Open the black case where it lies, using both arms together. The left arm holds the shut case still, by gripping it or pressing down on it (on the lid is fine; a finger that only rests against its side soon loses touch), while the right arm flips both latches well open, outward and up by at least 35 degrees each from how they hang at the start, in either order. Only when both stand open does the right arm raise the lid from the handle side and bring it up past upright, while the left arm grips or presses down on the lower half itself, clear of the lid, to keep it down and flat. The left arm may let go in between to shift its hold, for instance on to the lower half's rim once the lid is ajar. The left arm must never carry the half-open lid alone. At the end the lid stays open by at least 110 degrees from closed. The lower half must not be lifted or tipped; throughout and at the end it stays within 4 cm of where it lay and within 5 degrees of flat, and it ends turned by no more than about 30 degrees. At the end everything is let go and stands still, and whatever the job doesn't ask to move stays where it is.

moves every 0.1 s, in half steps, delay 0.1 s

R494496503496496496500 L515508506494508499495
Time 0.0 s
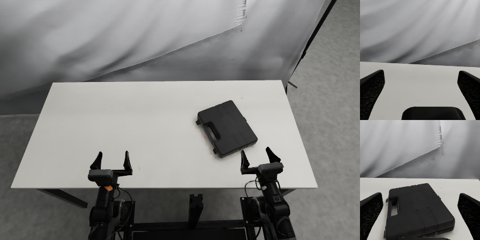C559 R573706338485505599599507515100 L431703336501497600600499499100

R489494505491494491500 L529516513488516499495
R479486512484488484500 L560530523478530500486
R472478517476484477500 L584536527472542499489
R463474530472478465500 L610540528468550503479
R458474540468476456500 L624538525465556504483
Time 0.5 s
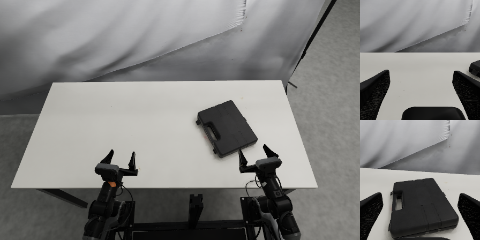C559 R569705340478517596598503522100 L440710339519512597598499481081

R452478553467474450500 L634532522469554507475
R451482563468476446500 L641530519471550509483
R448490575470478444500 L643528519479542512475
R447496583474482445500 L643526517485538512482
R444506591478484443500 L643526519492528515475
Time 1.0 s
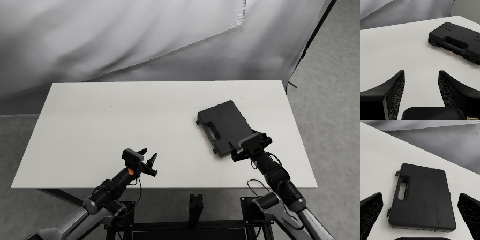C559 R559701351473548583588478542100 L468720342551537577584498446041

R442512592480486444500 L641526519496524516483
R437522596484488444500 L641528519502518516479
R435526598488488444500 L641528517506516515486
R431538599492490443500 L643526515513510513487
R429542599494490443500 L641524515517506512494
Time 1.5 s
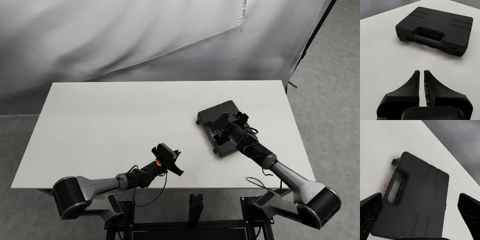C559 R545707371487569572569454556100 L498728344558547566572506431003

R427552599500492444500 L641524515519502510500
R425558597502492444500 L637522513521498506500
R430562587505494450500 L625518511522494504500
R437560578507494454500 L612514510520492502500
R451550561508496463500 L588508509516492500500
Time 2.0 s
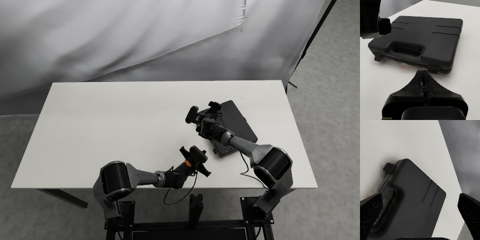C559 R528720390508571570542434562100 L526733347557542571570521431000

R462540550509498469500 L570506507514492500500
R474528537509498477500 L550502505510492499500
R481518528508500483500 L538500502508494499500
R490508519507500489500 L524498501506496499500
R494500515507500493500 L518498500
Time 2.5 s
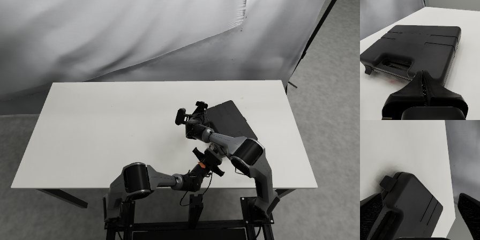C559 R520729398518567572528426561100 L538735348554536576572527436000

R497496510507502495500 L512498499
R499492508504502496500 L508498499
R501492506 L506500499
R501492506 L506500499
R502492504 L506498499
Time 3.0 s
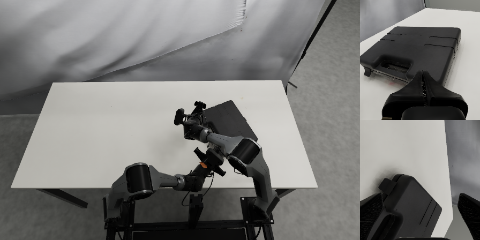C559 R519730399519565573526425560100 L539735349553536577573527437000

R504492504 L506498499
R504492504 L506498499
R501492506 L504498498
R504492504 L506496499
R504492504 L506498499
R504494504 L506498499
R504494504 L506498499
R504494504 L506498499
R504494504 L504498498
R504494504 L504498496
R502494504
R502494504
R500496502
hold
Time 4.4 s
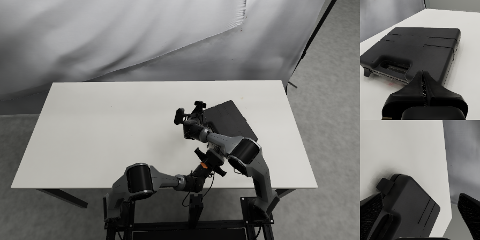C559 R520729399520565574526424560100 L539735349553535577573527437000

hold
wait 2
R500512502498500498500 L509506513
R498524502496500496500 L517512526500498498500
R498548504493500493500 L531524546
R497562506491500491500 L540532559502500498500
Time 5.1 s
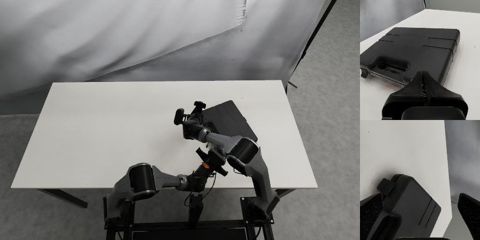C559 R520732399521565573525424560100 L542736350553535577573527438000

R499570510491502491500 L538550554
R499572512491502491500 L532564544
R500562514493502493500 L514572522496502502500
R502552516494504495500 L500572504493502505500
R510530523 L491562493489502509500
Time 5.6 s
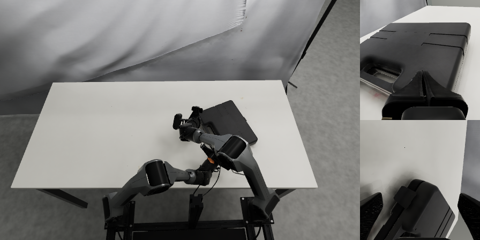C559 R518746401526568569520427565100 L548746359553533579575527439000

R517514530500508502500 L481574486484504514500
R521504526502508502500 L476584481482504520500
R524504521500508502500 L470592479480504522500
R521504514 L470590479480504522500
R517504510 L472588479482504522500
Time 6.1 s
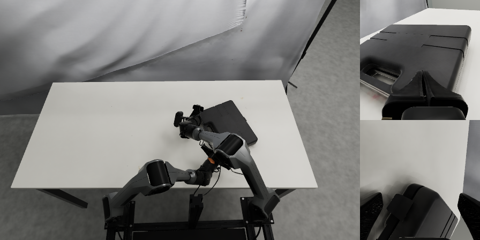C559 R521748405528568568523427564100 L548746359553531579575526440000

R513498505 L472588479482504522500
R510494503500502502500 L472588479482504522500
R506494501 L472588479480504522500
R506494501 L472588479480504522500
R506494501 L472588479482504522500
R506496501 L472588479480504522500
R506494501 L472588479480504522500
R506494501 L472588479480504522500
R506494501 L472588479482504522500
R506494501 L472588479480504522500
R506496501 L472588479480504522500
R504496500 L472588479480504522500
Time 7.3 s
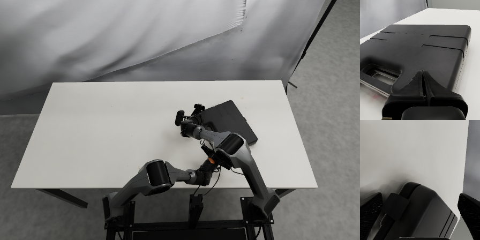C559 R522748406529568568524427564100 L548746359553531579575526439000

R502496498 L472588479480504522500
R502496498 L472588479480504522500
R502496500 L472588479480504522500
R502496498 L472588479480504522500
R502496498 L472588479480504520500
R502496500 L472588479480504522500
R502496498 L472588479480504522500
R502496498 L472588479482504522500
R502496498 L472588479480504520500
R502496500 L472588479480504520500
R502496498 L472588479480504522500
R502496500 L472588479482504522500
R502498500 L472588479482504522500
R502496500 L472588479480504520500
R502496500 L472586479480504520500
R502494500 L472588479480504522500
R500490502 L472588479482504522500
R496488502502500502500 L472588479482504522500
R494484501 L472588479480504520500
R490480499504498502500 L472588479480504520500
R488476499504496502500 L472588479480504522500
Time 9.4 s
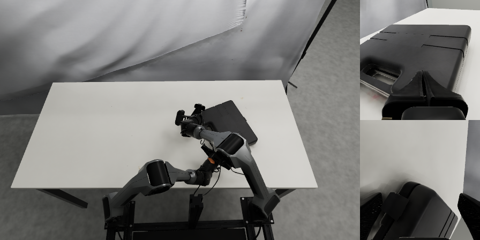C559 R522748406529568567524427564100 L548746359553531579575526439000

R486472497506496503500 L472588479482504522500
R488470497506496503500 L472588479482504522500
R492470499506498503500 L472588479480504520500
R496472500 L472586479480504520500
R500476500 L472588479480504522500
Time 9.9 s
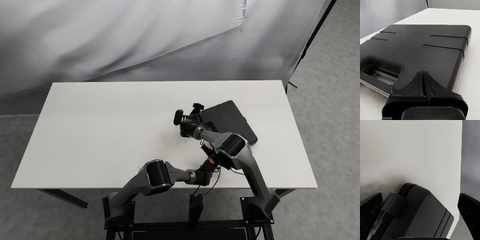C559 R520744405526567569525426563100 L548746359553531579575526440000

R504482500 L472588479482504522500
R504488500 L472588479482504522500
R504494498 L472588479480504522500
R504496498 L472588479480504520500
R504498498 L472588479480504520500
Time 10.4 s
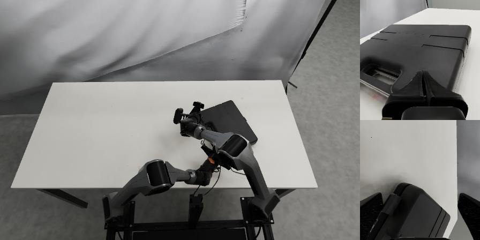C559 R520741405525567570526426562100 L548746359553531579575526440000

R504498498 L472588479480504522500
R504498498 L472588479482504522500
R504498498 L472588479482504522500
R504498498 L472588479480504520500
R504498498 L472588479480504520500
L472588479480504522500
L472588479482504522500
L472588479482504522500
L472588479480504520500
L472588479480504520500
L472588479480504522500
R493498491 L485542490491504511500
R490498481 L498496500500504502500
R485484472 L498482500
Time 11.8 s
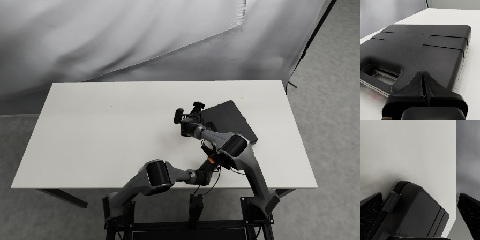C559 R520741405526566570525425562100 L548746359553531579575526440000

R481470468 L496470498
R485454474 L473466489498508504500
R494448479500500504500 L450466481500510504500
R508436481497500508500 L418472473500518504500
R516424482495500510500 L399472471500524502500
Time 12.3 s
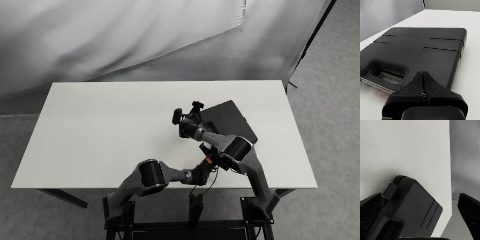C559 R519732401526565571524424561100 L544741356555533576572528436000

R540434468495500513500 L379472487496526496500
R565448459492498517500 L371476504493524491500
R578474428497494514500 L393488527489518489500
R574494405501486510500 L419496542489512489500
R562508386507482507500 L446504553489508489500
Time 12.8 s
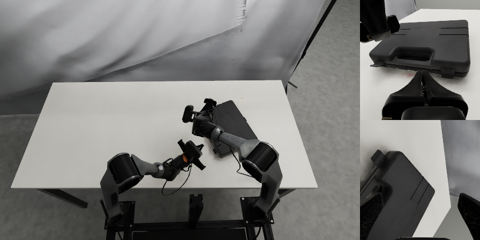C559 R532720391522569569528427563100 L521737358566534567563523426000

R553512381513480505500 L460510556489508489500
R529520376521476510500 L469516565485510488500
R512530373526474517500 L480524574483514486500
R483552396524476517500 L496522574483522486500
R467568418521478512500 L509520565485528488500
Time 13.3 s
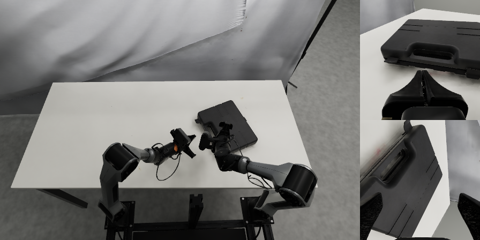C559 R543723365508560579521421558100 L514740372573534559560510421000

R465570452510486503500 L519516546489528493500
R473570475503494492500 L521512530492526495500
R483558492497498488500 L518510518494520497500
R492548497495502487500 L511506511496514500500
R494534499497502490500 L505504507498510500500
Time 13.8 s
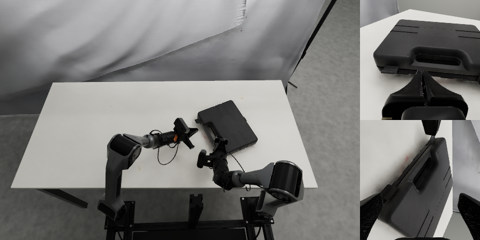C559 R538736356502556583514418555100 L518743380583533544546502411000

R494524501499502494500 L499504506
R494512501 L498504504
R494506503 L496502504
R494502503 L493500505
R494504501 L494500503
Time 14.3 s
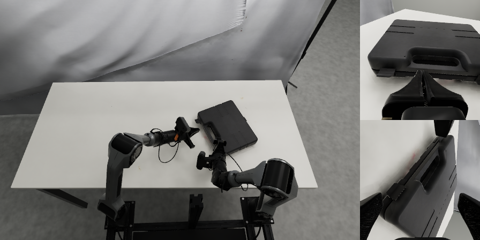C559 R538739356504557582511418557100 L520743381585533541543502410000

R494504501 L494500503
R494504501 L494502503
R494504501 L494502503
R494504501 L494500503
R494504501 L494500503
R494504501 L494500503
R494504501 L494500503
R496502502 L494500503
L494500503
L496500502
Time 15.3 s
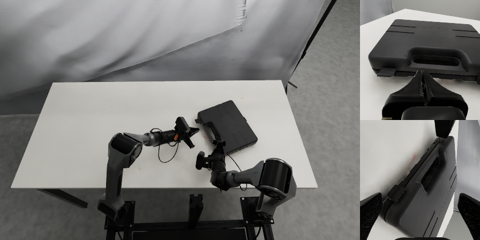C559 R538739356504557582511418556100 L519743381585533541543501410000

hold
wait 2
R498512504498502496500 L513500507
R495526508497502492500 L526500517
R496538516495506489500 L547504529
R497544524493508487500 L565512533
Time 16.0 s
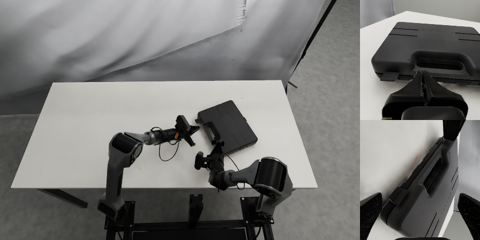C559 R537742357507558581509418557100 L521742384585532542544502410000

R505530531497512494500 L560536526
R513516534498514498500 L548556519
R519506528500512500500 L521570506497500510500
R522502522500512500500 L500574496495498512500
R520502516498508500500 L489562491495498513500
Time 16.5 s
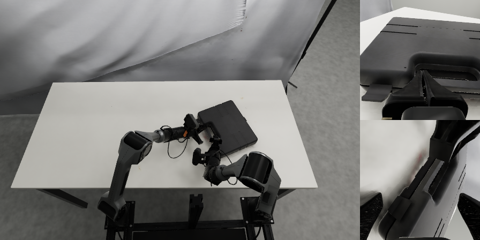C559 R538747362515559580511419558100 L530749388585533541543501410000

R517500512500506500500 L484570484490498517500
R512496505 L478578480486496523500
R508490503500502502500 L472588477483496524500
R506492501 L474586477483496524500
R506492501 L474582477484496522500
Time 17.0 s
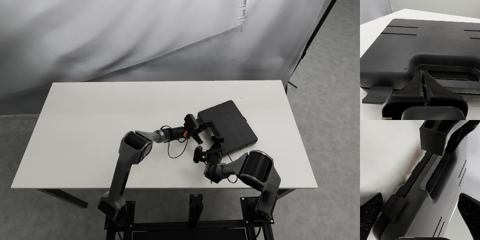C559 R539747364517559579513419557100 L531749388586532541542503409000

R506494501 L474582477484496522500
R506494501 L474582477484496522500
R506494501 L474582477484496522500
R506494501 L474582477484496522500
R506494501 L474582477484496522500
R506496501 L474582477484496522500
R506496501 L474582477484496522500
R504496500 L474582477486498523500
R504496500 L474582477486498523500
R504496500 L474582477484496522500
R504496500 L474582477486496523500
R504496500 L474582477486498523500
R504496500 L474582477486498523500
R504496500 L476582477486498523500
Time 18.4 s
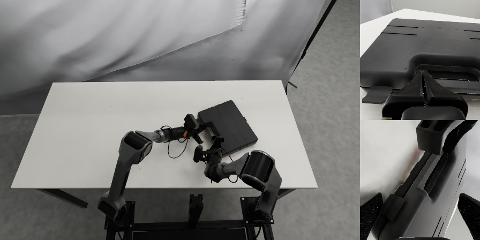C559 R540746364516559579514419558100 L531749388586532541542502409000

R504496500 L474582477486496523500
R504498500 L474582477486496523500
R504498500 L474582477486498523500
R504498500 L476582477486498523500
R504498500 L476582477486498523500
R504498500 L474582477486496523500
R504498500 L474582477486496523500
R504498500 L474582477486498523500
R504498500 L476580477486498523500
R500494500502500500500 L476582477486498523500
R498492500502500502500 L474582477486496523500
R492490499502498504500 L474582477486496523500
R486488499504496504500 L474582477486498523500
R482484498504496504500 L474582479486498523500
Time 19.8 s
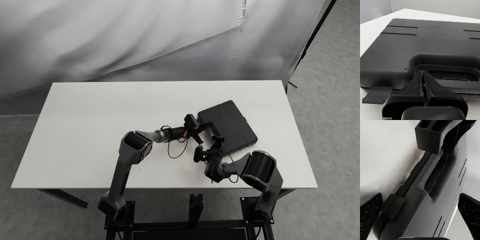C559 R539746363516560579515420558100 L531749388586532541542502409000

R480482496504494504500 L474582479486498523500
R480480498506494505500 L474582479486496523500
R482480498506496505500 L474582479486496523500
R488480499506496505500 L474582477486496523500
R492480499504496504500 L474582477486498523500
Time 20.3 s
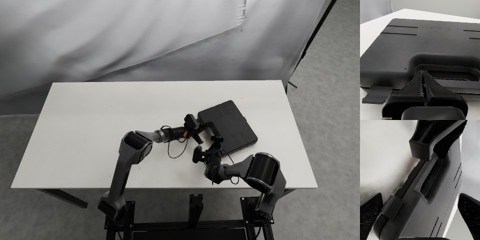C559 R537743363512558580516419556100 L531749388586532541542502409000

R494488497501498506500 L474582477486498523500
R496496496 L474582477486498523500
R496502496 L474582479486496523500
R496504496 L474582479486496523500
R494504497 L474582479486496523500
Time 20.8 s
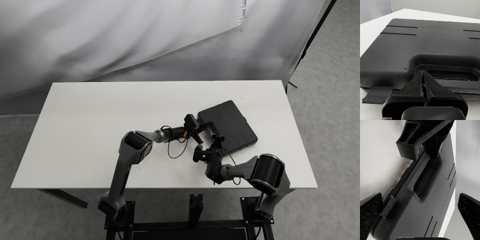C559 R537740363511557582518418555100 L531749388586532541542502409000

R494504497 L474582477486498523500
R494504497 L474582477486498523500
R494504497 L474582479486496523500
R494504497 L474582479486496523500
R494504497 L474582479486496523500
R496504498 L474582477486498523500
R496504498 L474582479486498523500
R496504498 L474582479486498523500
R496504498 L474582479486496523500
R496504498 L474582479486496523500
R496504498 L474582479486496523500
R496504498 L474582477486498523500
R496504498 L474582477486498523500
R496504500 L474582479486496523500
R498502500 L474582479486496523500
L474582479486496523500
L474582477486498523500
L474582477486498523500
R504514502498502496500 L487518489493498511500
R512526505495504491500 L500454500500498500500
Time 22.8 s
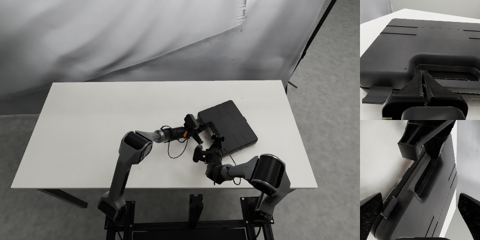C559 R537740362510557581518419555100 L531749388586532541542502409000

R523524507495506491500 L485460492500486500500
R531518507497508494500 L471466485500476500500
R525506507498506496500 L468490482500464500500
R516502502 L469508485500458502500
R508492499502502502500 L475514489500460504500
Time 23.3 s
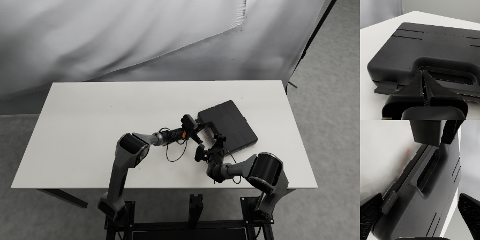C559 R541742363514559580517419556100 L526745387579532551554501416000

R506482497504500504500 L479512494500464504500
R508472497505500507500 L485506494500472502500
R508466497507502509500 L488506495500478502500
R512456499509502513500 L493502493500486500500
R516448502512504515500 L497498494502492500500
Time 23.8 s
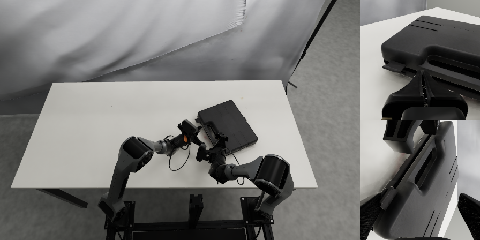C559 R542739362511558581521419555100 L523748386566534567571501429000

R520444502512506515500 L499498494
R524442505514506518500 L501498492
R521450506513508513500 L501498492
R521458506511508511500 L501498492
R517470506507506507500 L501500492
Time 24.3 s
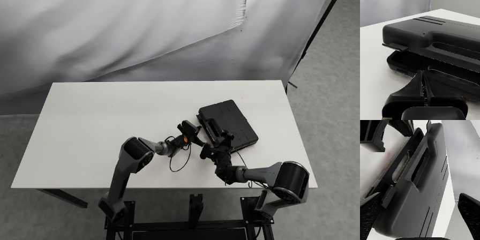C559 R544730362506554584530419550100 L523747386565533569573502431000

R515476508508506505500 L501500490
R511484507506506501500 L501500492
R511488507504506500500 L501500492
R505500507502504496500 L501500492
R499512506499502492500 L501500492
R499510506499502492500 L501498492
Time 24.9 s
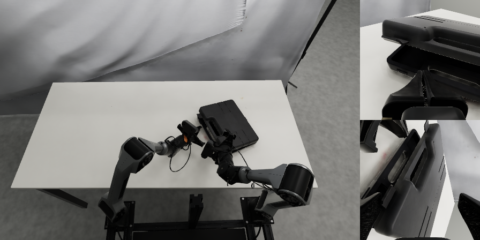C559 R545728362505553585532419549100 L523747386564533569573502431000

R499506506501502494500 L501498492
R499500506 L500496496
R499498506 L500496498
R499496506 L500494498
R499496508 L500494498
R499496508 L500496498
R499496508 L500496498
R499496506 L500494498
R499496506 L500496498
R499496506 L500496498
R499496508 L500496498
R499496508 L500496498
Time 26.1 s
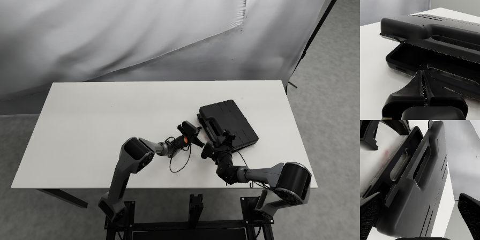C559 R545730362507554584531419549100 L523748386564534569572502431000

R499498506 L500496498
R500498504 L500496498
R500498504
R500498504
R500498504
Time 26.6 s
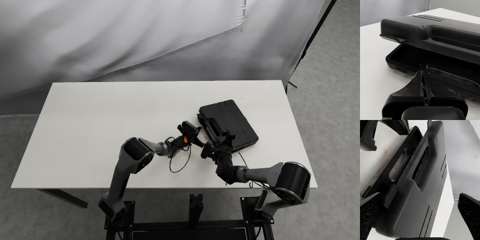C559 R545730362507553584531418549100 L523747385564533569572502431000

R500498504
R500498504
R500498504
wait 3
R502512498498506502500 L509500509
R505524494494510503500 L518500516
R515540490489516507500 L531500531
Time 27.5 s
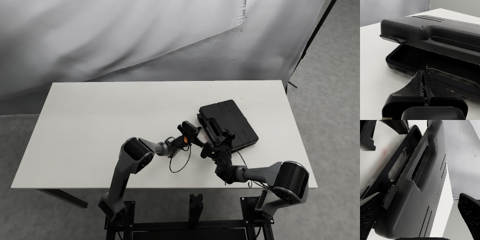C559 R545730362509553584531418549100 L523747386565533569572502431000

R524552486485518508500 L540510538
R533550493487516509500 L534534536
R541546496487514509500 L527550527
R540534498489508505500 L513566511493500505500
R530524499492502501500 L502572502493500505500
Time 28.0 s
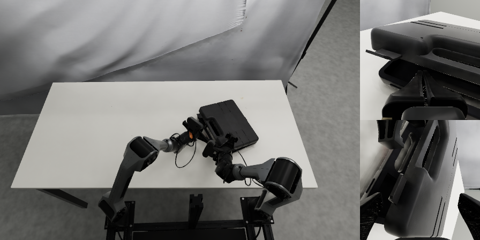C559 R550738362515559580540423549100 L529749392565532569572502431000

R516516498 L493570491489500509500
R508512497 L487568487487500511500
R505510494 L478582480482500518500
R505510492 L475592473478500522500
R507504493497502506500 L471600471475502524500
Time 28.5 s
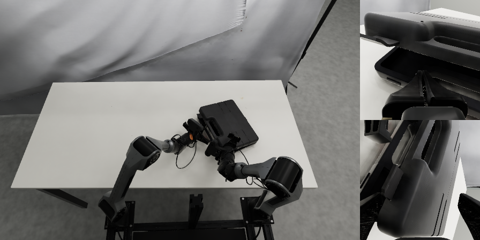C559 R552739363516560579540424550100 L530753392565532569572502431000

R511498493497504512500 L467608466473500525500
R517486492498506522500 L467604468475500526500
R519474492501508530500 L469602469475500524500
R527462491502512540500 L471600469475500524500
R533454491503516547500 L469600471475500524500
R547440495508522555500 L469600469475502524500
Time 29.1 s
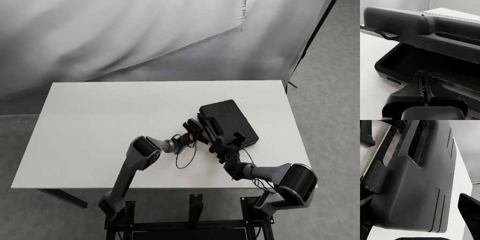C559 R555734362509561579556432547100 L530753392565532569572502431000

R557428498512526560500 L469600469475500524500
R574418502519532564500 L469600471475500524500
R588412505523536565500 L469600471475500524500
R605412511526542559500 L469600469475502524500
R617416515525544553500 L469600471475502524500
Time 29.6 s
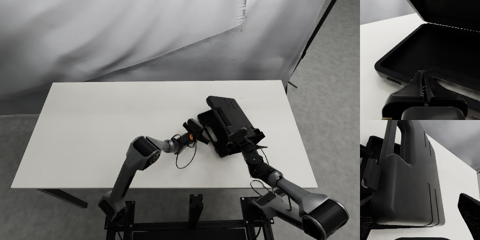C559 R568719363500554584587459527100 L530753392565532569572502431000

R626424522523546545500 L469602471475500524500
R630428526522544539500 L469600473475500524500
R634444530516540534500 L467602472475500524500
R635458535511534531500 L469600473477500524500
R632480542505526531500 L469600473477500524500
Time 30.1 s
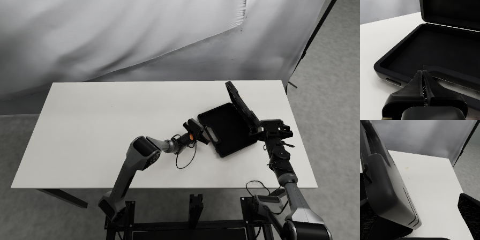C559 R594707369513545588599485493100 L530752392565532569572502431000

R630498546503520530500 L469600473475500524500
R622516545501514530500 L469600473475500524500
R612528544499508530500 L469600473475500524500
R594536538499502528500 L467602472477500524500
R577540532499498524500 L467602472475500524500
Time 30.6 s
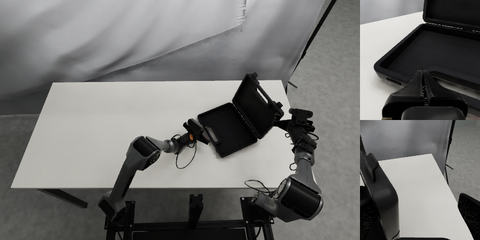C559 R620709378515548586598507479100 L530752392565532569572502431000

R556534526500496520500 L469600473475500524500
R544530519499494514500 L469602473475500524500
R529522513499496510500 L469600473477500524500
R519514508501496506500 L467602472477500524500
R510508503 L467602472475500524500
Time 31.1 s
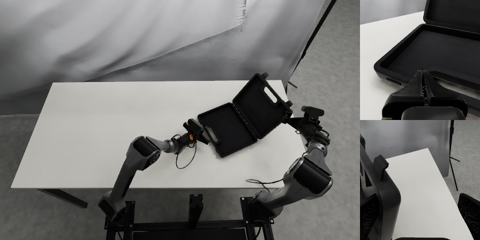C559 R631716383508551585596518479100 L530752392565532569572502431000

L469600473475500524500
L469600473475500524500
L469600473477500524500
L467602472475500524500
L469600473475500524500
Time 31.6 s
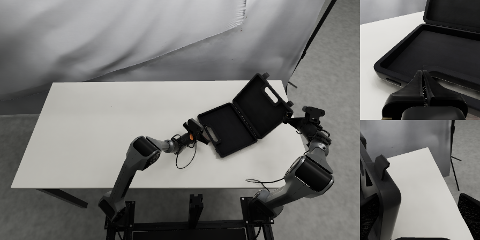C559 R632717384507551586596519480100 L530752392565532569572502431000

L469600473475500524500
L469602473477500524500
L467602472477500524500
R492488497502498500500 L467600472475500524500
R484478496504498498500 L469600473475500524500
R480454496509498493500 L476574481482500518500
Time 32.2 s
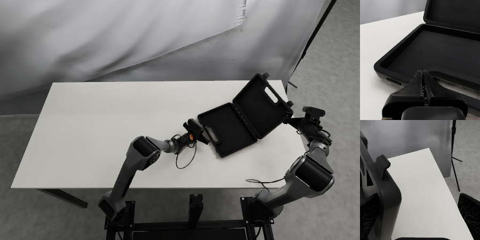C559 R632717384507551586596519481100 L530752392565532569572502431000

R474432495511496489500 L483546488489500513500
R476412495516496484500 L490510497495500508500
R480402496518498482500 L498474504500500500500
R484410498518498484500 L483450488500500500540
R488420499516498486500 L469424473500500500540
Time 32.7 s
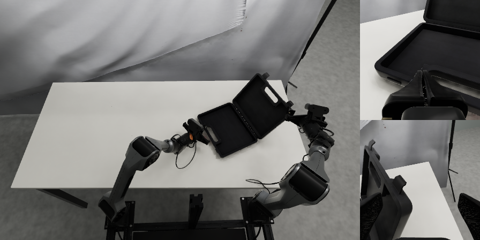C559 R631704382511542590598512483100 L529751391565533568572502431005

R490438501511498489500 L458436461500500502540
R490452501509498493500 L456460457498500502540
R490466503507498495500 L463486466498500504540
R490476503504498496500 L473494475498500502539
R490480503 L485496488500500500523
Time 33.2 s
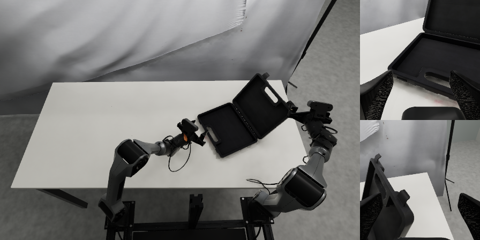C559 R631696382513537592598508483100 L522740384565533569572502431084

R490480503 L494496497500500500509
R490482503
R490480503
R492484503
R492488503
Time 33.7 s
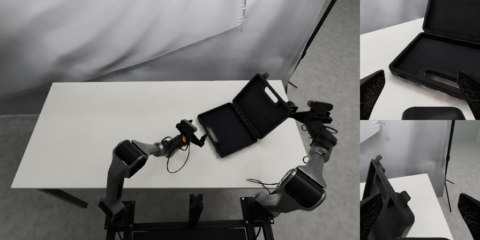C559 R630695382513536592598507483100 L521739382565533569572502431099

R492490501
R492490501
R492490501
R492490503
R492490501
R494492501
R494494501
R496494502
R496494502
R494494501
R494494501
R496494502
R496494502
R494494501
R494494501
R496494502
R496494502
R496494502
R496494502
R496496502
R496496502
R496496502
R496496502
R496496502
R496496502
R496496502
R496496502
R498496502
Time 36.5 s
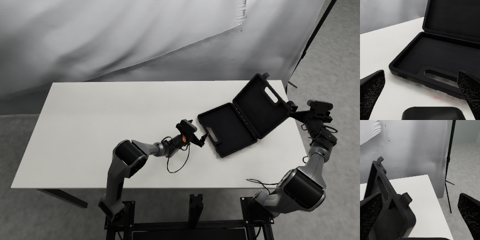C559 R630694382513535593598507484100 L521739382565533568572502431099

hold
hold
hold
hold
hold
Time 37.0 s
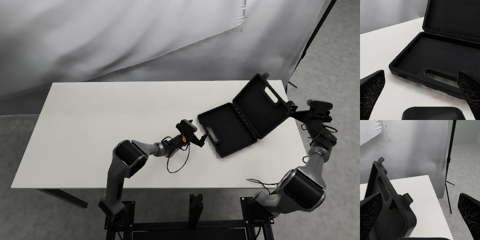C559 R629694382512535593598507484100 L521739382565533568572502431099

done
